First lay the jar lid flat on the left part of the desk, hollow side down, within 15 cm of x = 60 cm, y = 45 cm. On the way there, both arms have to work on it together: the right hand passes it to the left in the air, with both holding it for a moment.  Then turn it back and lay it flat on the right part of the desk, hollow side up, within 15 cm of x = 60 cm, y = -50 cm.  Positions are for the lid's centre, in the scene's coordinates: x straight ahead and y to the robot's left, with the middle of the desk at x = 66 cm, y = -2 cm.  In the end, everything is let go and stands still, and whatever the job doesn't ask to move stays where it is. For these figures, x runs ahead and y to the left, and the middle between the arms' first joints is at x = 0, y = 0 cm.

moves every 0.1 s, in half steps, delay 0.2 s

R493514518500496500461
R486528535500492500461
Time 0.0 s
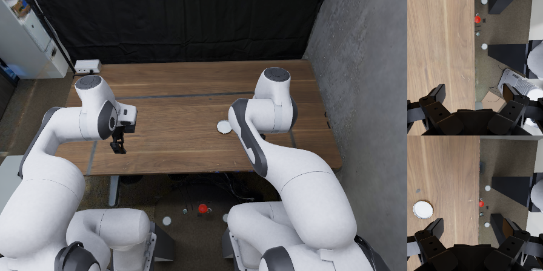C563 R549712359499600497503497400085e553626243 L424714354502600494503494400085e427625240

R475546555498486500463
R469564569496484500478
R462574578494482500492
R469560567492486500500
R469560569492486500500
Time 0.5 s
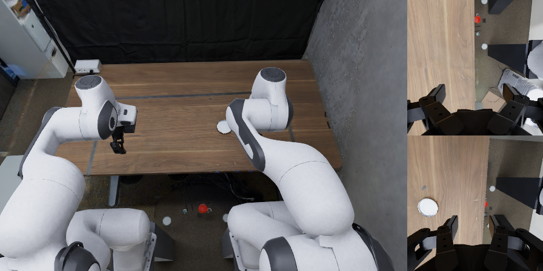C563 R547716365499600500507500400046e553624249 L424714354502600494503494400085e427625240

R468558573494486500500
R466562578496484500500
R471552563496486500500
R469556565494486500500
R467560568494484500500
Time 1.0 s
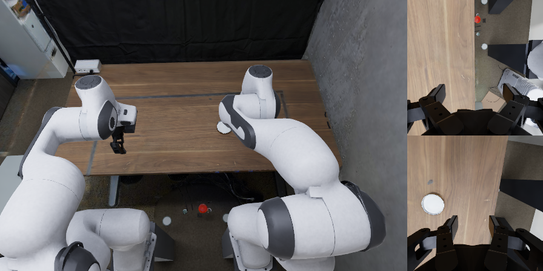C563 R543726377500600499515499401046e552619266 L424714354502600494503494400085e427625240

R464566576496482500500
R471556563496486500500
R471562565496486500500
R471564569496486500500
R466570574496484500500
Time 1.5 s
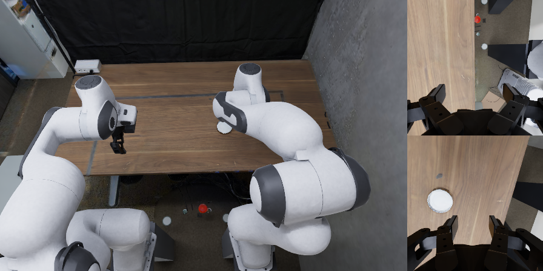C563 R538734387500600498522498403046e551618283 L424714354502600494503494400085e427625240

R471558561496486500500
R471564565496486500500
R471568569496484500500
R468572575498482498500
R475562561498486498500
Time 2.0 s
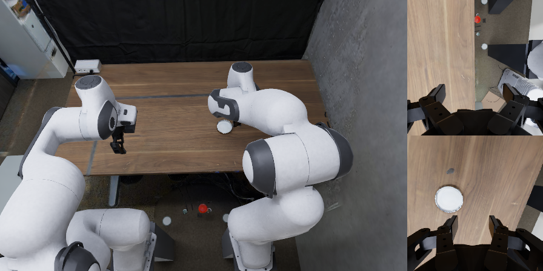C563 R534743397500600497529497404046e548620298 L424714354502600494503494400085e427625240

R473568563498486498500
R475572565498484498500
R473576571498482498500
R479564559498484496500
R479570559498486496500
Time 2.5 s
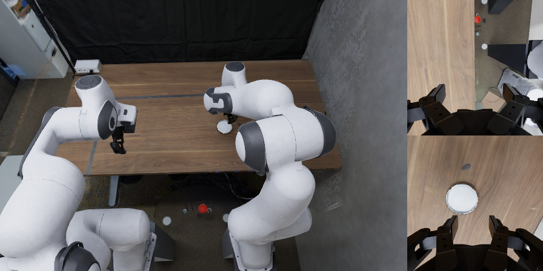C563 R529754408500600497537497407046e546626313 L424714354502600494503494400085e427625240

R479570555498486496500
R479568553498486498500
R482564547498486498500
R486558541500486498500
R488550533500488498500
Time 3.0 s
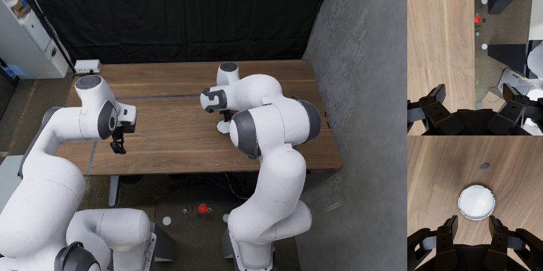C563 R526763415501600496542496409046e544631324 L424714354502600494503494400085e427625240

R491544526500490498500
R493536520500490498500
R493534518500490498500
R493532516500492498500
R493532516500492498500
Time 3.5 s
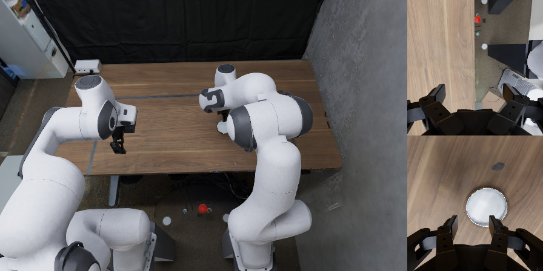C563 R524770419501600496546496411046e543636330 L424714354502600494503494400085e427625240

R495532516500492498500
R495528514500492498500
R495524512500494498500
R496518510500494498500
R498516508
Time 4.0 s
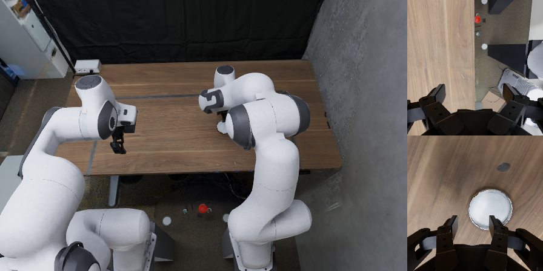C563 R524773421501600496548495412046e542638332 L424714354502600494503494400085e427625240

R498514508
R498514508
R498512506
R498510506
R498506504
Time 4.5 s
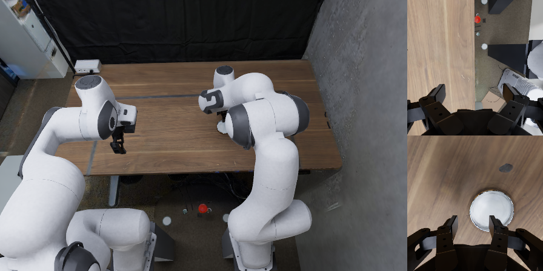C563 R523774421502600496550495413046e542639333 L424714354502600494503494400085e427625240

hold
hold
R500496498
R500496498
R502496496
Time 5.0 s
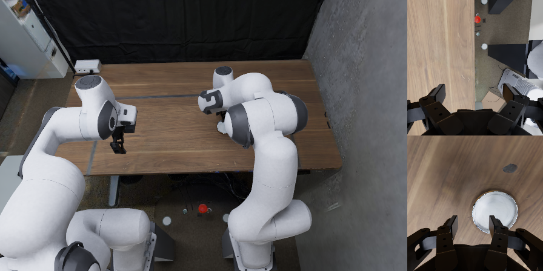C563 R523776422502600496550495414046e542640335 L424714354502600494503494400085e427625240

R502496496
R502498496
R502498496
R502498496
R502498496
R502498496
R502498496
R502498496
R502498496
R500498496
R502498496
R500518500
R500538506
R500548506
R500554508
R500552510
R502544510
R501534512500500498490
R501526514500500498490
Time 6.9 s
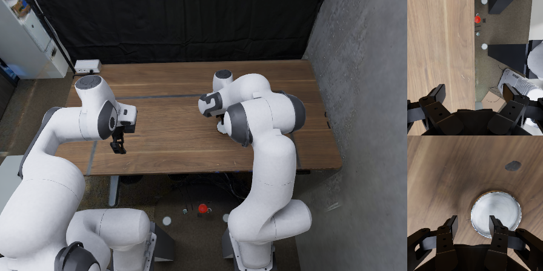C563 R523781421502600495550495414046e542642336 L424714354502600494503494400085e427625240

R501520516502502498479
R501516518502502500488
R501516518502502500490
R501516516
R501516516
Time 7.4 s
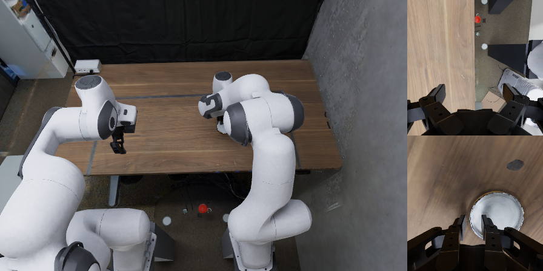C563 R523783421502600495551495414024e542643338 L424714354502600494503494400085e427625240

R501516514
R499512514
R498508510
R498502506
hold
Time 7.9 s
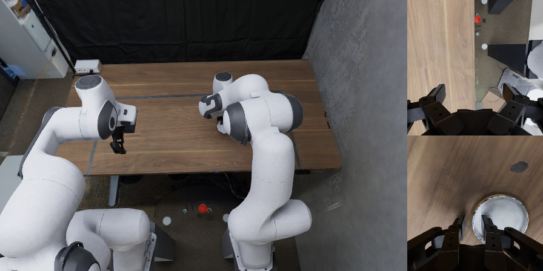C563 R523785422502600496551495414024e541645339 L424714354502600494503494400085e427625240

R498498498500500498476
R498498496498500498476
R498498496498500498478
R500498494498500500492
R500500492
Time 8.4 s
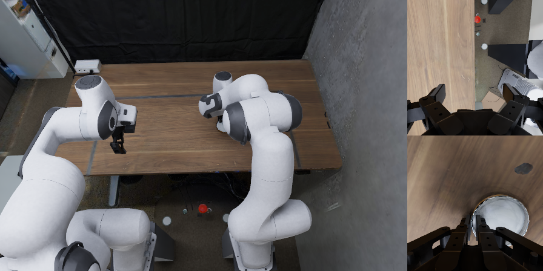C563 R523785424502600496550496414006e541646340 L424714354502600494503494400085e427625240

R502500494
R502500494
R502500494
R502500494
R502500496
R500500496
R500486496 L510506506496496492500
R500472496 L519514513493490484500
R498444496500500510496 L539526528485484469500
R494418496501500520496 L552538541480478459500
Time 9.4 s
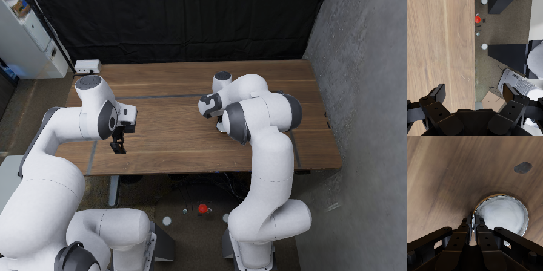C563 R523785423502600495550495414004e542645339 L425714354503600494503494400085e426624242

R488394495500500536496 L562548553476476455500
R484380489500500550496 L567552561474476453500
R483376483501500556496 L569554565474476453500
R483380477501498558496 L569552567474476453500
R477386473503498556496 L567550565476478453500
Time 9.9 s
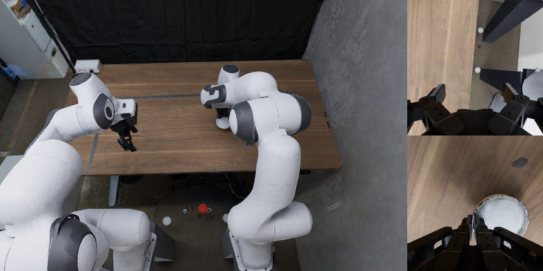C563 R521774424487599493550501413004e546641335 L434720359528595487514483402085e424621253

R469392470503498556496 L567548563476478453500
R463396470503498556496 L567544561476478453500
R459398470503498556496 L569542559476478453500
R455400470503500556496 L571538555476478453500
R453402470505500556496 L571536555476478453500
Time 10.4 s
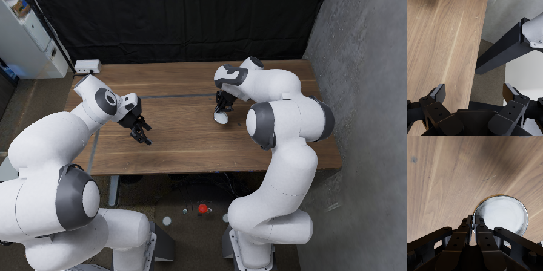C563 R517756421454588492546516413004e556634328 L447728368556581482521465409085e423618275

R447406469505500556496 L571536555476478453500
R445408469505502554496 L571534555476478451500
R439414469505502554496 L573534556478478451500
R435418471505502554496 L574532554478478451500
R431426473507502554496 L576530554478478453500
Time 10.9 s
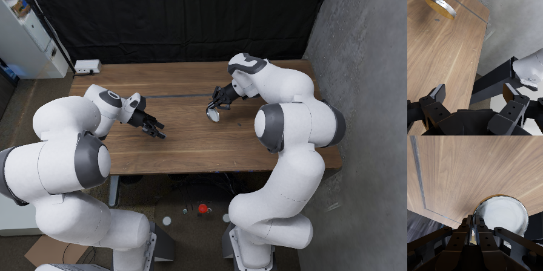C563 R506740416424564490537530412004e560632324 L462734377581556483521444420085e424621297

R427432474507504554496 L576528552478478453500
R449450484508504540496 L556520539486486465500
R457462488506504538496 L552516535488486467500
R462470496506504536496 L548510534489486469500
R462472500506506538496 L548504534489484469500
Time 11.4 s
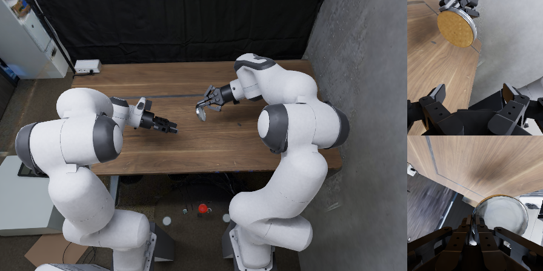C563 R495730411409540489528538412004e562632324 L474739384594533489516431430085e426627312

R474482507507506530496 L535504526493488476500
R476484509505506530496 L531504522493488476500
R480484509505506530496 L525502521491488476500
R479482511506506532496 L525500521491488474500
R481482513507506530496 L521502519493488476500
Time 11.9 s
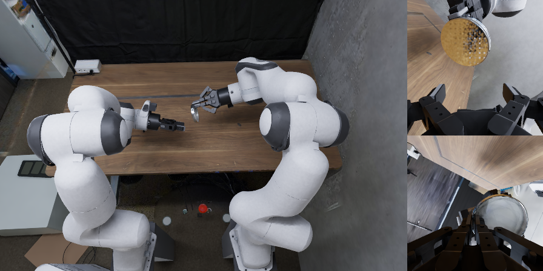C563 R489728409404526489522541411004e563634326 L481739387598520494511425435085e427630318

R485484515507508526496 L517502519493490478500
R485482519507508528496 L515502519493488478500
R485480519507508528496 L513500519493488478500
R485480519507506530496 L513498519493486476500
R489482521507508524496 L509500516495490480500
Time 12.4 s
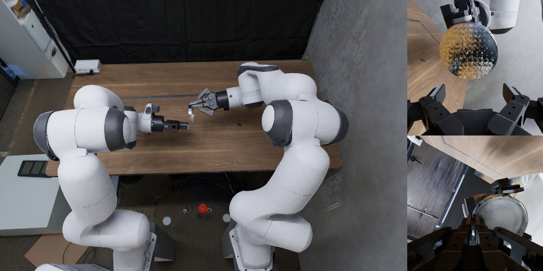C563 R486728408402514489516543411004e566637329 L485739388600509499507421440085e427633322

R493482526507508518496 L503502512499492486500
R497482526507508514496 L500502510500494490500
R499480526508508510496 L497500512500494492500
R501480524508508510496 L497496512500496492500
R501480524508508510496 L497498512500496492500
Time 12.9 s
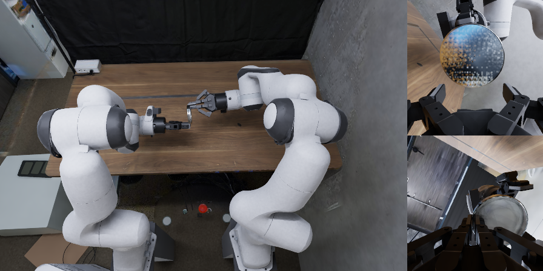C563 R485728407401506488513543411004e568639332 L487739389600503501503419442085e427635324

R501486518506506508496 L498500510500496494500
R501494512504504506496 L498504508
R500500506 L500504504
hold
hold
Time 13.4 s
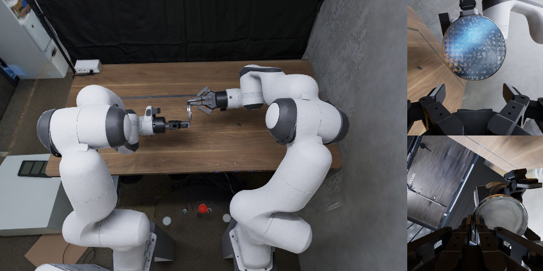C563 R485725410400502492508547412004e569640332 L486739390600500504502419442085e426636325

hold
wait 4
L497490514
L493482528
L492472542
L492466550
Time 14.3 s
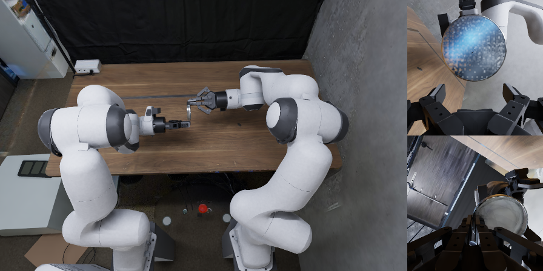C563 R485725411400501492508547412004e569641333 L487739391600500504502419441085e426636326

L494464548
L496466544
L496472534
L497476528
L497482520
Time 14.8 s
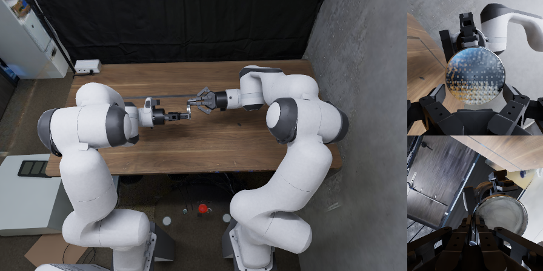C563 R485725411400501492508547412004e569641333 L486733399600500504502420440085e426636326

L499486516
L500490510
L502494506
L502496504
L502496502
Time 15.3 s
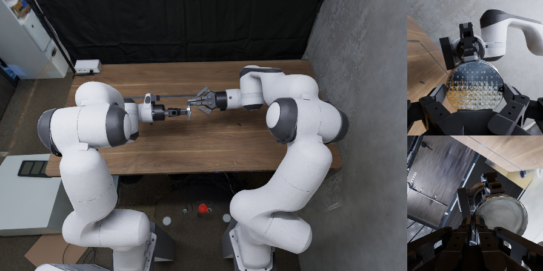C563 R485725411400501492508547412004e569641333 L486731402600500504502420440085e426636326

L502496502496500500487
L502496502496500500487
L502496502496500500487
L502498502496500502491
L500498502498500502491
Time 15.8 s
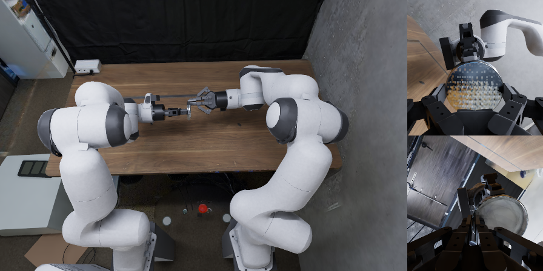C563 R485725411400501492508547412004e569641333 L486731402600499503502420441081e426636326

L500498502498500502491
hold
R498500496
R496500496
R496500496
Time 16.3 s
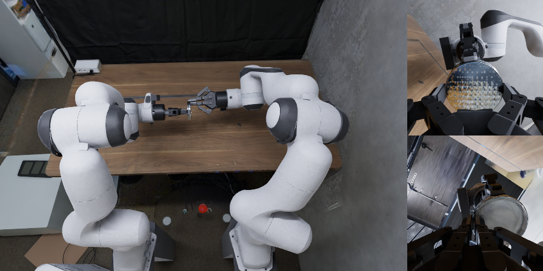C563 R485725411400502492508546412004e569640332 L486730402600499503501419442081e426636326

R496500496
R496500496
R496502496
R496502496
R496502496
R496502496
R496502496
R496502496
R496502496500500500540
R496502496500500500540
R496502496500500500540
R500502498500500500530
R502502498500500500518
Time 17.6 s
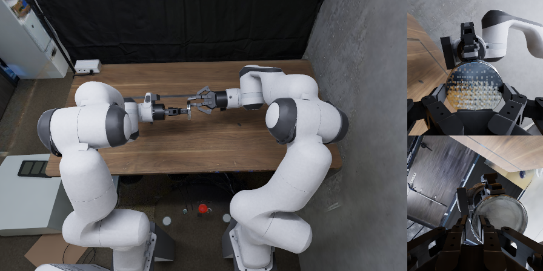C563 R484725411400502492508547412028e569640332 L486730402600500504502418443081e426636326

R506502500500500500506
R508502502 L500502496
R508502502 L500502496
R508502502 L500502496
R506500502 L500502496
R506500502 L500502496
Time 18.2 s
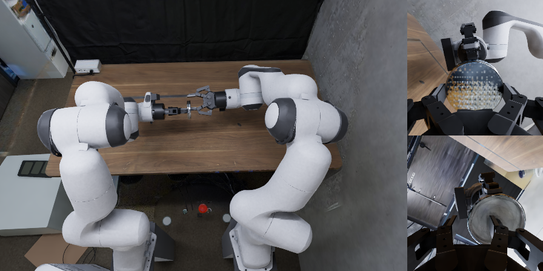C563 R484725410400502491509547412046e569640332 L486730403600500504502418443081e426636326

L500502496
L500502496
R516500501 L482502495
R530500501 L462502494
R540500500 L434504495502502506490
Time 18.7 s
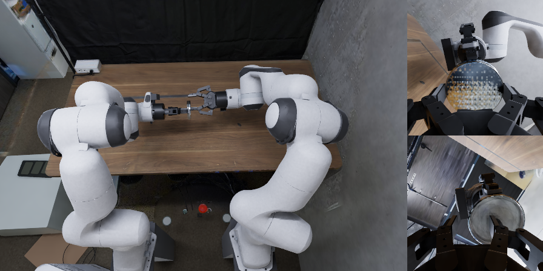C563 R485725411400502492508546412046e569640332 L486730403600500504502419442081e426636326

R548500500 L408506494503506514490
R542498500 L406504491505508514490
R532498500 L400504497507512522490
R524498499 L402506499509514526490
R516498499 L414508500509514528490
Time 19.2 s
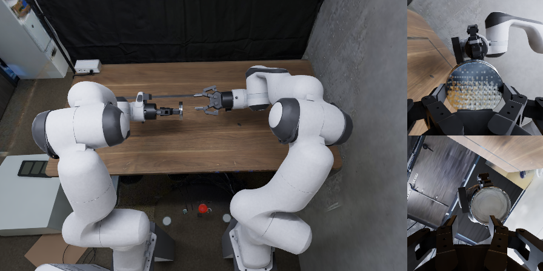C563 R492725411400502493507546412046e571640331 L475732403600507504508420440081e423635325

R510498498 L412512504509514530490
R504498500 L410518506508516534490
L418518504506514532490
L412522508506514532490
L408526508506514534490
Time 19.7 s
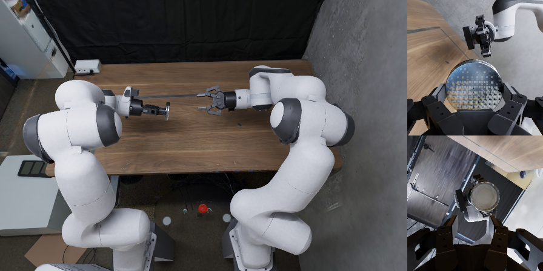C563 R495725411400502493507547412046e572640331 L457734403596527497519428433081e421634322

L414526506506514532490
L410528508506514532490
L408530508506516534490
L414530506506514532490
L409534510506514532490
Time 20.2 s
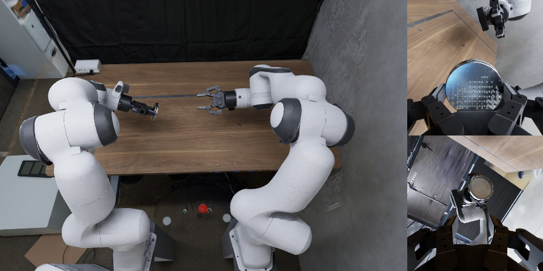C563 R495725411400502492508548412046e572640331 L442738405588547493528436428081e419633322

L407540510506516534490
L416540508506514532490
L411544510506514532490
L409550512506516534490
L415550510504516532490
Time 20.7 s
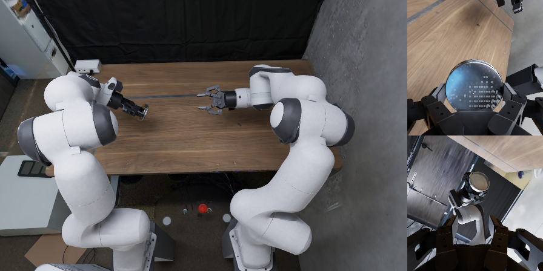C563 R495725411400502492508547412046e572640331 L429742407577563492535447423081e419633322

L413556514504516534490
L411562516504516536490
L419562514502514532490
L417568514502514534490
L415572516502516536490
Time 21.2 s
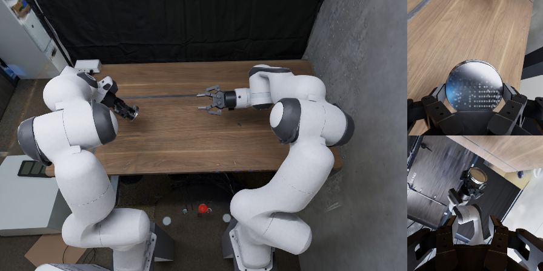C563 R495725411400502491509547412046e572640331 L414748409562578492539460417081e418634322

L423568514502516534490
L425574514502516536490
L423578514502516538490
L429576513502514534490
L433584511502514536490
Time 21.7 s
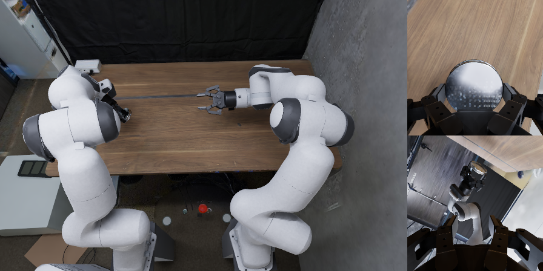C563 R495725411400502491509547412046e572640331 L401757412545589494540473412081e419637326

L436592507502516538490
L442588503502514534490
L454592498502516538490
L458594494504516544490
L468584490504516544490
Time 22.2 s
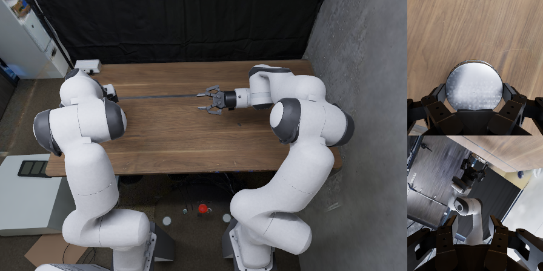C563 R495725411400502491509547412046e572640331 L390771416523597498538489408081e422641331

L479574487504514540490
L487558485499510528490
L487546485497504518490
L483536485494502510490
L479530487494500508490
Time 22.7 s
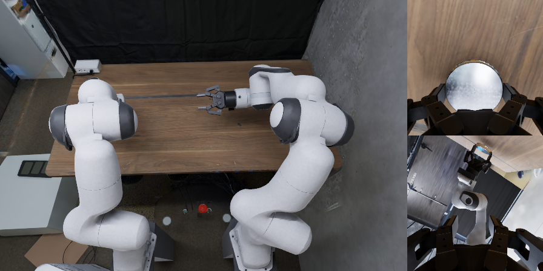C563 R495725411400502491509547412046e572640331 L388782417504600502532501405081e427645335

L481528489494498506490
L482528491494500506490
L484526491494500506514
L484524491496500506500
L484522493496500506500
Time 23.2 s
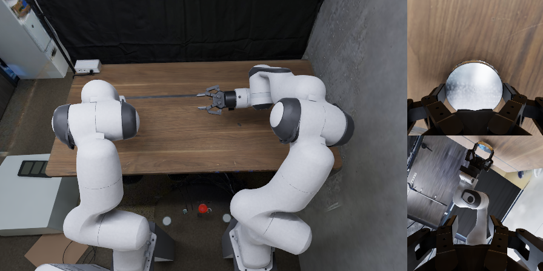C563 R495725411400502492508547412046e572640331 L388784416502600502531501405081e428646336

L486520493496500504500
L486520491494500504500
L488520491494500504500
L488520491494500504500
L490514496
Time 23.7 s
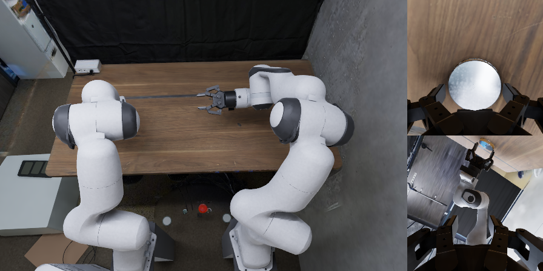C563 R495725411400502492508547412046e572640331 L387785416501600502531501405085e428646336

L492508500
L494506502
L498500504
L504466510
L509434514
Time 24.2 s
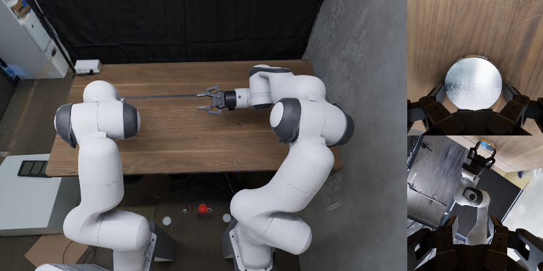C563 R495725411400502492508547412046e572640331 L386787414499600499531499405085e428647337

L512436511
L486440493
L467454476
L463468468
L466492466
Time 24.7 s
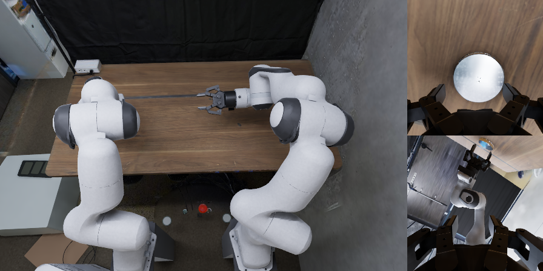C563 R495725411400502491508547412046e572640331 L383781417498600500532500405085e427646336

L475506469500504494500
L483516471500504494500
L491518476500504494500
L497522482500504494500
L501522486502504494500
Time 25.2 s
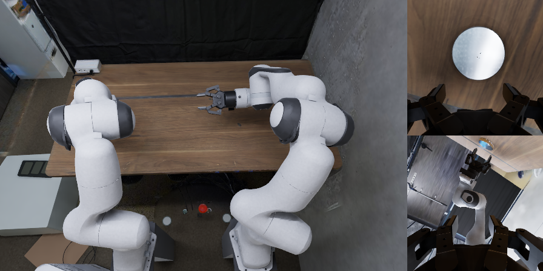C563 R495725411400502491508547412046e572640331 L374781413498600498533499406085e424646336

L502520492504504494500
L500518496504504496500
L500516498506504496500
L500516500506504496500
L502514500506504494500
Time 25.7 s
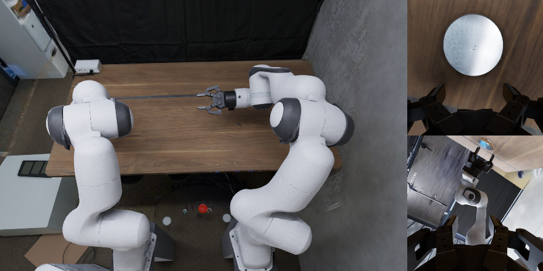C563 R495725411400502491509547412046e572640331 L373785411498600497533498406085e423648337

L504510502506504494500
L506506504506502494500
L508502506506502494500
L510500508506502494500
L510500508506502494500
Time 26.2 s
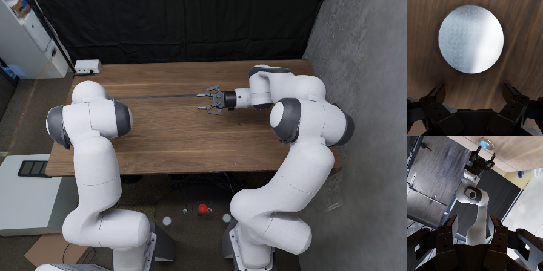C563 R495725411400502491509547412046e572640331 L371787410498600497533497406085e422649338

L510500508506502494500
L510500506506502494500
L506498504
hold
hold
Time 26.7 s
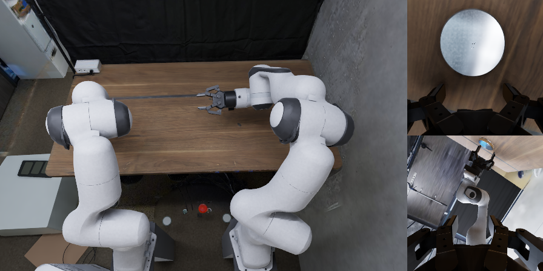C563 R495725411400502491509547412046e572640331 L372787411500600499532499405085e421649338

L502496498
L502496498
L502496498
L502496498
L502496498
L502496498
L502496498
L502496498
L502498498
L502498498
L502498496
L502500496
L502500496
L502500496
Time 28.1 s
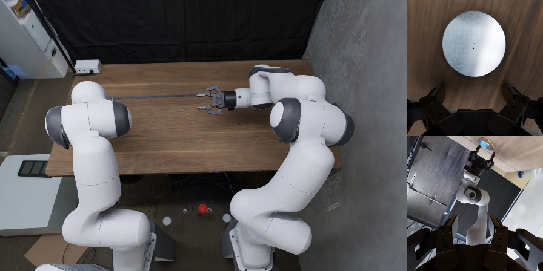C563 R495725411400502491509547412046e572640331 L372787412500600500532500405085e421649338

L502500496
L522504503
L542510510
L557508517
L567506521
L563502521
L557500519500496504500
L543500514500496506500
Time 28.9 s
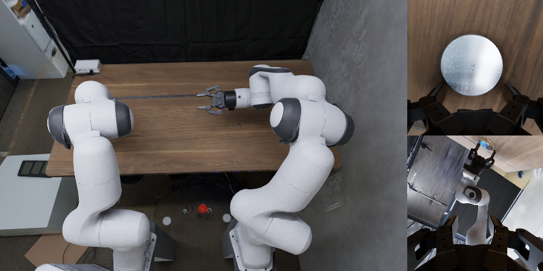C563 R495725411400502491509547412046e572640331 L382788414502600500530499405085e423649338

L531500512500496506500
L516500505500496504487
L504500502500496504487
L498500500500496504487
L496504498498496504491
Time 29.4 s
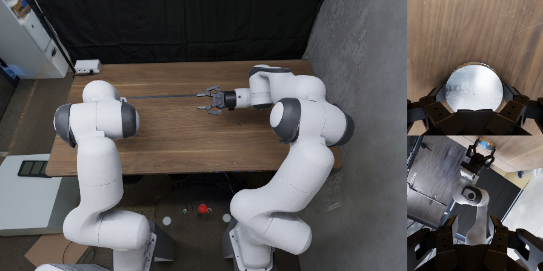C563 R495725411400502491509547412046e572640331 L388788416502600500530499405083e427649338

L496504498498496504491
L496504500498496504491
L496504500500496504490
L496504500
L496504500
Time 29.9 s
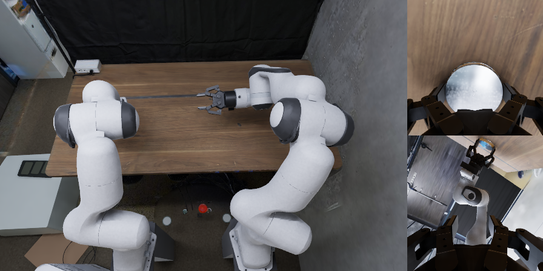C563 R495725411400502491509547412046e572640331 L388788416502600500531499405081e427648338

hold
L500482500
L502464500
L516428495496498494490
L535396490493496484490
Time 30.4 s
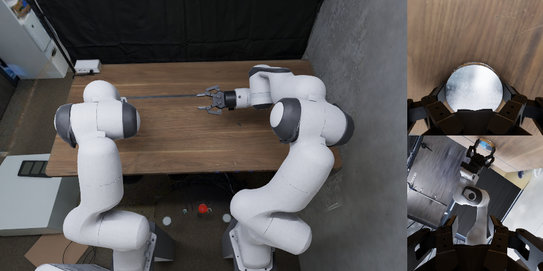C563 R495725411400502491508547412046e572640331 L388787416501600500532500405081e427648337

L559376479488492467490
L575368474486490457490
L588374470484486451490
L596386471487484447490
L605402475487484445490
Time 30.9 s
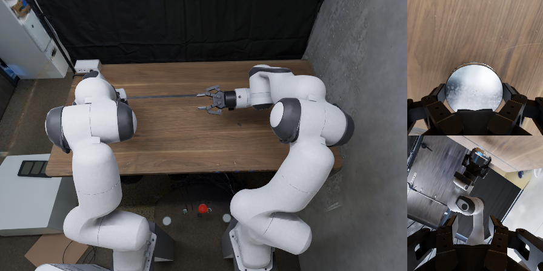C563 R495725411400502491508547412046e572640331 L396772415513599495536491407081e427640330

L613412479489484443490
L611424483489484447490
L605430487490484451490
L591438490492486458490
L589440490494488458490
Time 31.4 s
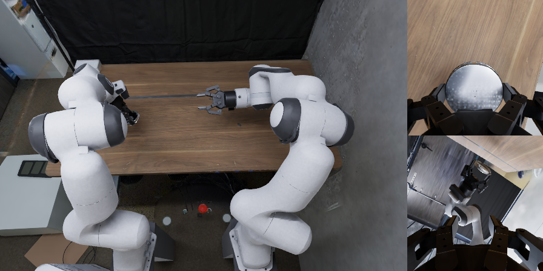C563 R495725411400502491508547412046e572640331 L414757409541591489540471413081e424634322

L591438488494488456490
L585440488494488458490
L589440486494486458490
L591440484494486458490
L587442484494488460490
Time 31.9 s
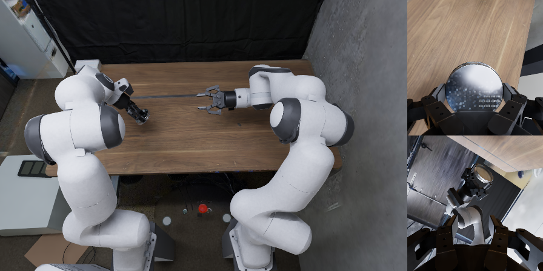C563 R495725411400502491508547412046e572640331 L431749406562578487538456419081e424632320

L591442484494488458490
L593440486494486458490
L587442488494486460490
L589442486494486458490
L591442486494486458490
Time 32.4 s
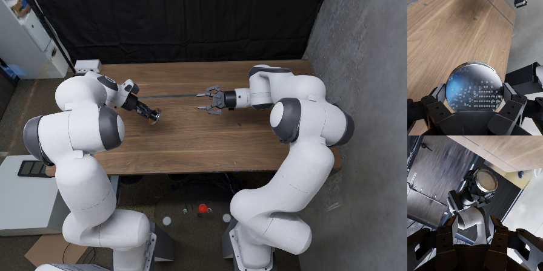C563 R495725411400502491508547412046e572640331 L446745404576564487534444424081e424631319

L585444490496486460490
L587444490494486458490
L588442492494484456490
L582444494496486458490
L578448498496486458490
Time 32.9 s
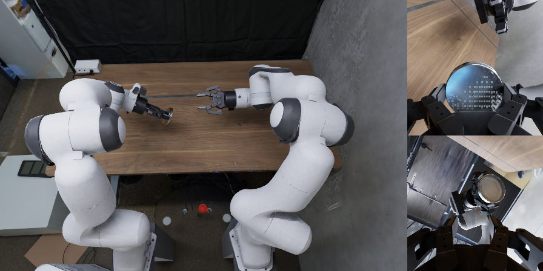C563 R495725411400502491508547412046e572640331 L464740401589544490526432431081e425631319

L570452499496486460490
L560454503496486460490
L540462508500488468490
L529468511500488468490
L525470515502488468490
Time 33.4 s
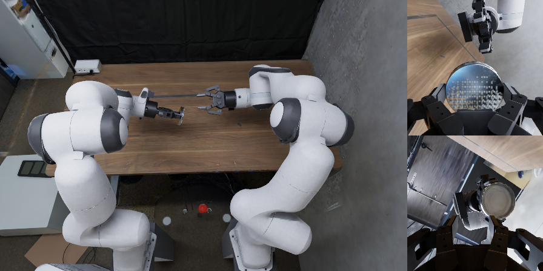C563 R495725411400502491508547412046e572640331 L478735398596527494518424438081e426632320

L523472517502490466490
L521474517502490468490
L519476517503492470490
L517476519505490472490
L515474519505490470490
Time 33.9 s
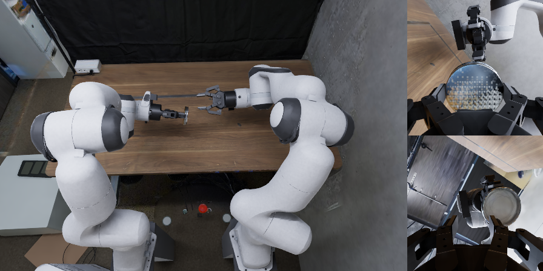C563 R495725411400502491508547412046e572640331 L482734398599517497512419442081e426633321

L515474519505488470490
L511474519507490472490
L505476518507492478490
L499476518509492482490
L495474520511492484490
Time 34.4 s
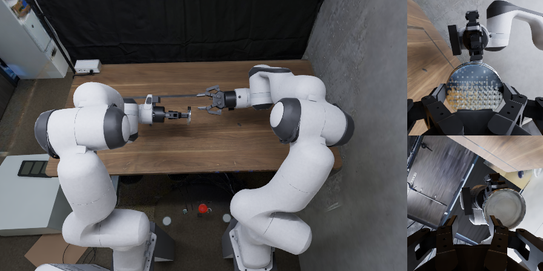C563 R495725411400502491508547412046e572640331 L486734398600507500506417445081e426635324

L495474520511494484490
L495474520511494486490
L495480516509496488490
L495490512506496492490
L500496508
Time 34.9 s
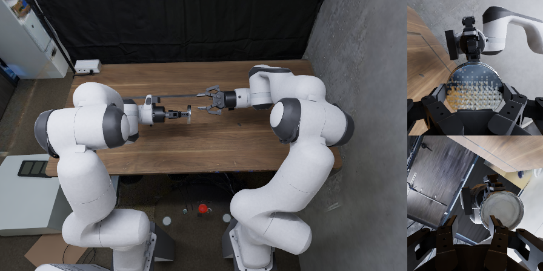C563 R495725411400502491508547412046e572640331 L486732399600502503503418443081e425635324

L502500506
L504502502
L504500502
hold
hold
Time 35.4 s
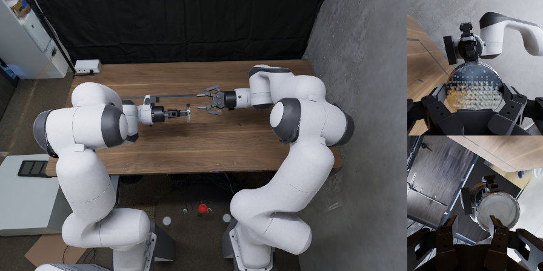C563 R495725411400502491508547412046e572640331 L486731400600499504502419441081e424636325

hold
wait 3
R484500493
R473502489
R463502486
R465500488
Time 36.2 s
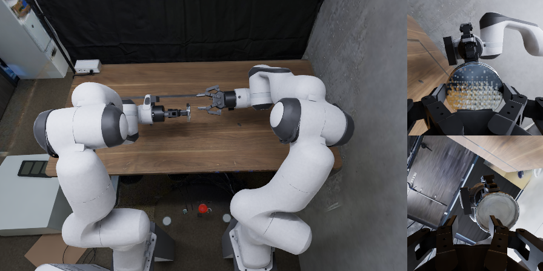C563 R494725410400502491509547412046e572640331 L486731400600499504502419441081e424636325

R466498494
R472496499
R474496501
R480496503
R480496503
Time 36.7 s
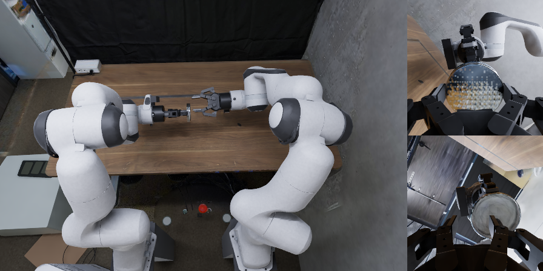C563 R489726408400502491509547412046e571640332 L486731400600499504502419441081e424636325

R480496503
R480496503500502498490
R480498501500502498490
R484498501500502498479
R488496501500502500488
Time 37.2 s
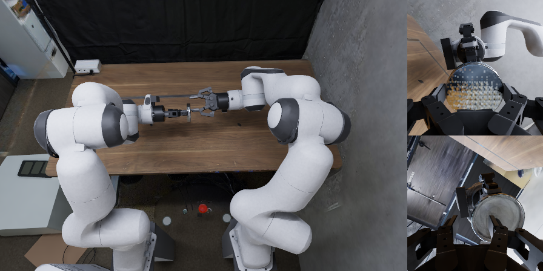C563 R486726408400502491509547412040e570640332 L486731400600499504502419441081e424636325

R492496502500502500490
R494496502
R494496502
R494496502
R496496502
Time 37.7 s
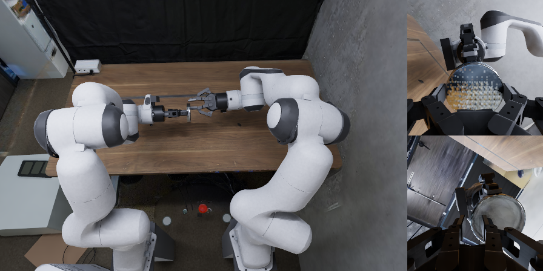C563 R485726408400502491509547412024e570640332 L486731400600499504502419441081e424636325

hold
hold
hold
R502502500498500498476
R502502500498500500476
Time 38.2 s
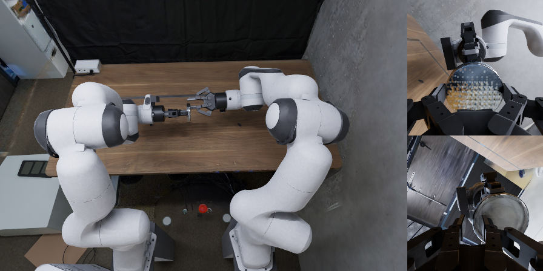C563 R484725409400502491508547412024e569639332 L486731400600499504502419441081e424636325

R500502500498500500478
R500500500498500500492
hold
hold
hold
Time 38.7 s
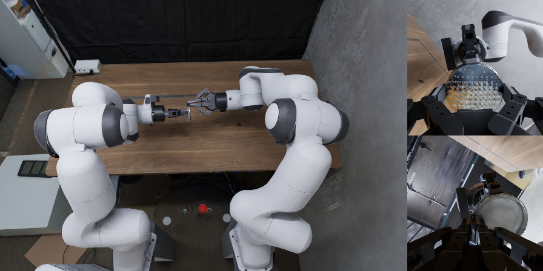C563 R485725409400502492508547412004e568639331 L486731401600499504502419442081e425636325

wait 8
L500502498500502502514
hold
hold
hold
hold
hold
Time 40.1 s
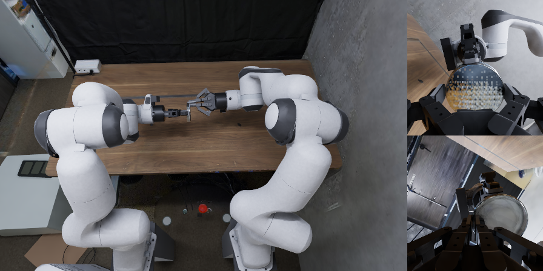C563 R484726409400503492508545411004e568639331 L486731400600499504502419442085e425636325

hold
hold
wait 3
R522500501 L486500501
R544500502 L474500501
R574504506502500494496 L460500502
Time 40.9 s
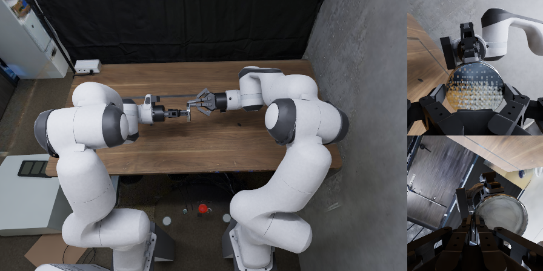C563 R484726409400503492508546411004e568639331 L486731400600500503502419442085e424636325

R596506509503500488496 L452496502
R606508509501500484496 L450492502
R606512511499500476496 L456488500500498494500
R600514511497500470496 L462484498500500492500
R594516513498500466496 L468480496500502490500
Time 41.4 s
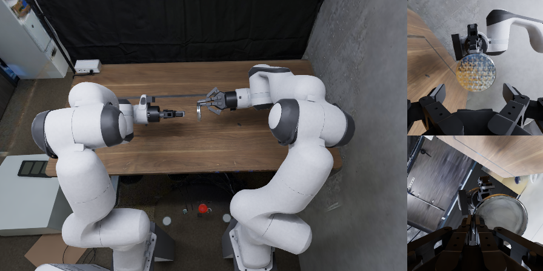C563 R500727410401510493511548413004e570637328 L479733400600504504505419442085e423636325

R591520514498500464496 L478480495500502490500
R591526518498500462496 L486482495500502490500
R591530518498500464496 L494482496500502492500
R591534522498502464496 L496482496500502492500
R591538522498502464496 L498482496500502492500
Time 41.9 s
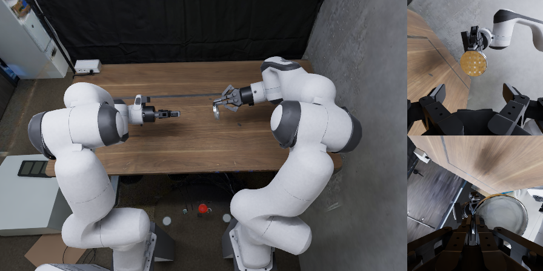C563 R516729412405530492521545413004e571634325 L475733400600504504506419442085e421636325

R591540524498502464496 L498482496500502492500
R589542524498502462496 L496486498500502492500
R589544526498502462496 L496490500
R587546526498502462496 L496496500
R585548526498502462496
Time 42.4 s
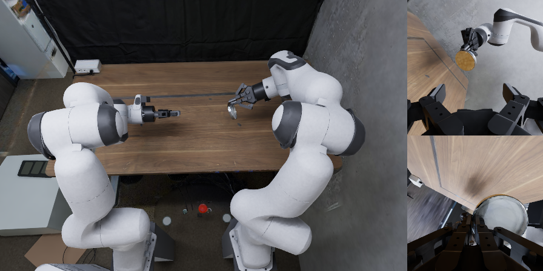C563 R534734416414550493531540414004e571634323 L475731400600501504503419441085e421636325

R585550528498500462496 L502504500
R583552528496500464496 L504504500
R583556530496502464496 L504504502
R583564532498502464496 L504504502
R580570534498502464496 L502504502
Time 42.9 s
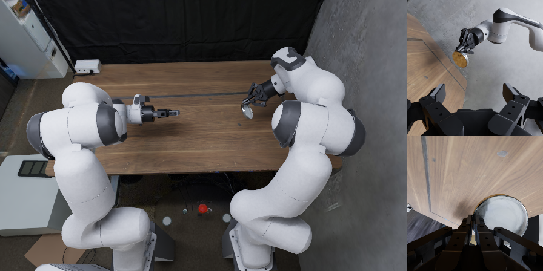C563 R553740420430571494540531414004e571634324 L474730400600500503502419441085e421636325

R578576536498502466496 L500504502
R578582538496502466496 L498504502
R578586538496502466496
R576592540496500466496
R574596540498500466496
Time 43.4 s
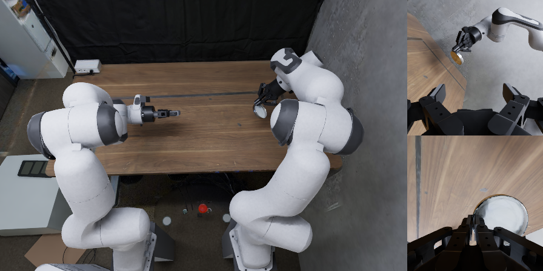C563 R567746423447584495545523414004e571635325 L475731400600500503502419442085e421636325

R572598538498500466496
R566604535498502464496
R562608533498502464496
R559610531498502464496
R549616528498502460496
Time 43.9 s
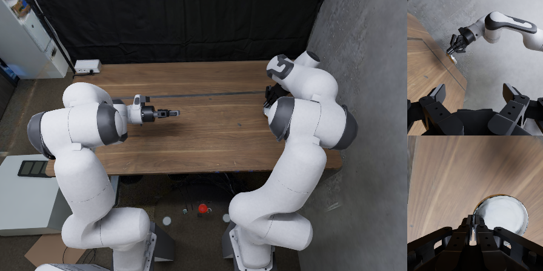C563 R582759428469595496550512414004e570640331 L474731400600500503502419442085e421636325

R543622526498502454496
R529612519498502456496
R513602513498500460496
R504584506497500472496
R502568500499500484496
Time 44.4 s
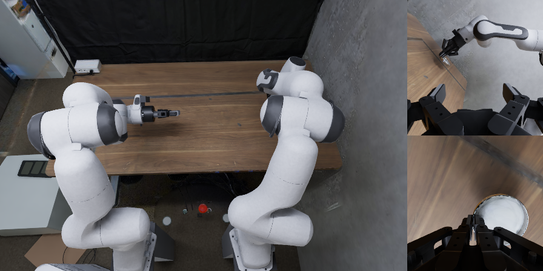C563 R590772432493600496550501414004e567645338 L474731400600500503502419442085e421636325

R506556496498502492496
R510548494
R510546492
R506546494
R502544496498500496532
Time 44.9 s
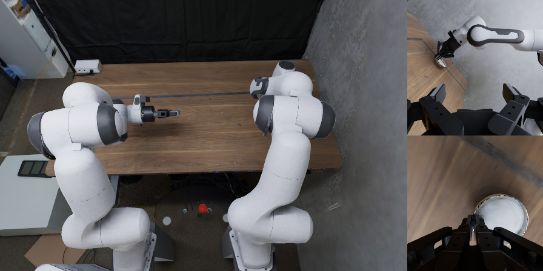C563 R590778433501600497550497414004e564648341 L474731400600500503502419441085e421636325

R502544496498500496532
R502542496498500498532
R502540496498502498520
R500538496498502498508
R500538496
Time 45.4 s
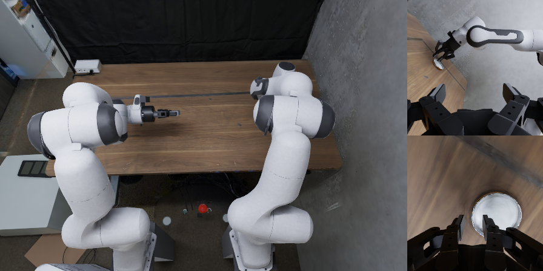C563 R590779433501600497551496414036e564649342 L474731400600500503502419441085e421636325

R502536496
R500528498
R500514500
hold
R500490506
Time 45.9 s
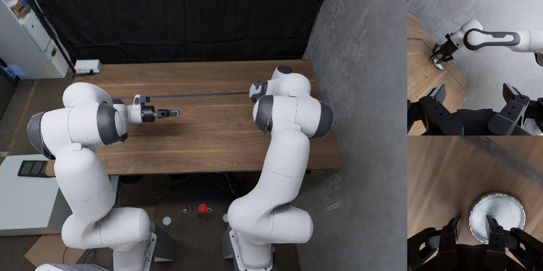C563 R590785431502600496550495413036e564651343 L474731400600500503502419441085e421636325

R500492504
R500464504
R500444500
R498442496
R496432490
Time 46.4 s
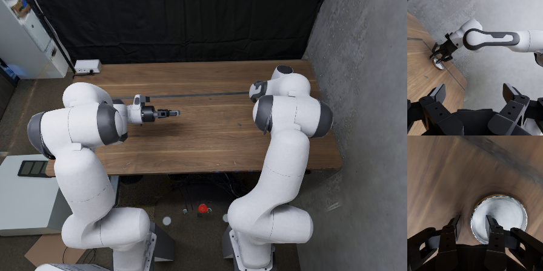C563 R591784433502600497550496413036e564651343 L474731400600500503502419441085e421636325

R497432486
R497436482
R497444482
R495452480
R495460478
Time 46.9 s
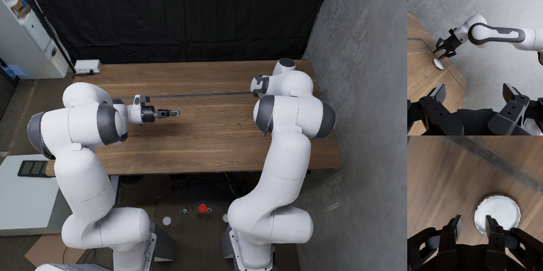C563 R591774435503600497550496413036e564647340 L474731400600500503502419441085e421636325

R495464478
R495466478
R495466478
R495466478
R495472478
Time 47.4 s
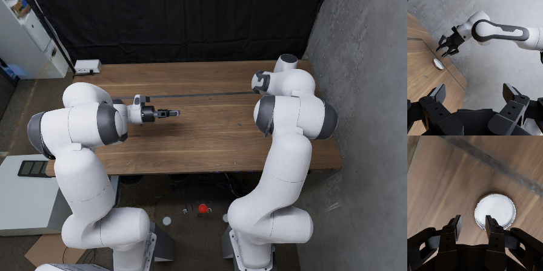C563 R591770435502600497550496413036e564645339 L474731400600500503502419441085e421636325

R495478478
R495482478
R495486478
R497486480
R497490482
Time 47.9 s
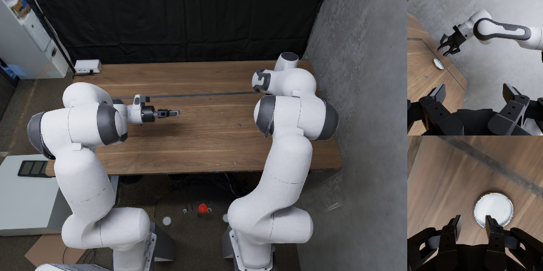C563 R591767434502600496550496413036e563644337 L474731400600500503502419441085e421636325

R499494488
R498498492
hold
hold
R502504504
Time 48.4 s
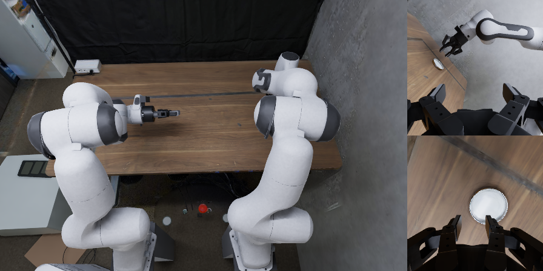C563 R590766432502600496550495413036e563642336 L474731400600500503502419441085e421636325

R502502506
R502502506
R502502506
R502502506
R502502506
R502502506
R502502506
R502502506
R502502506
R502502504
R502502504
R502504504
R502504504
R500504504
R500504502
R500504502
R500504502
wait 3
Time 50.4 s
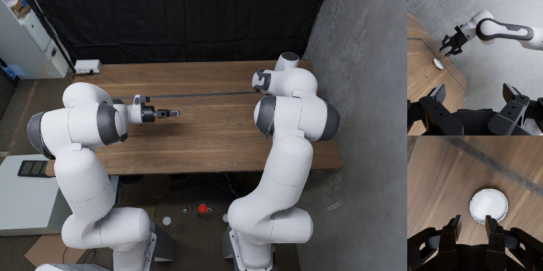C563 R590766432502600496550495413036e563642336 L474731400600500503502419441085e421636325

hold
hold
hold
hold
hold
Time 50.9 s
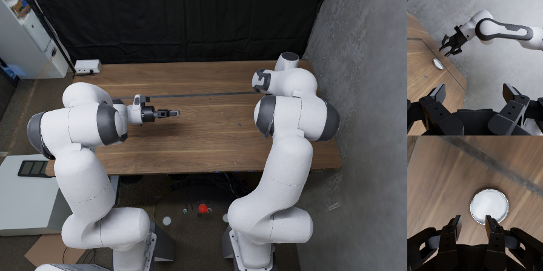C563 R590766432502600496550495413036e563642336 L474731400600500503502419441085e421636325

done
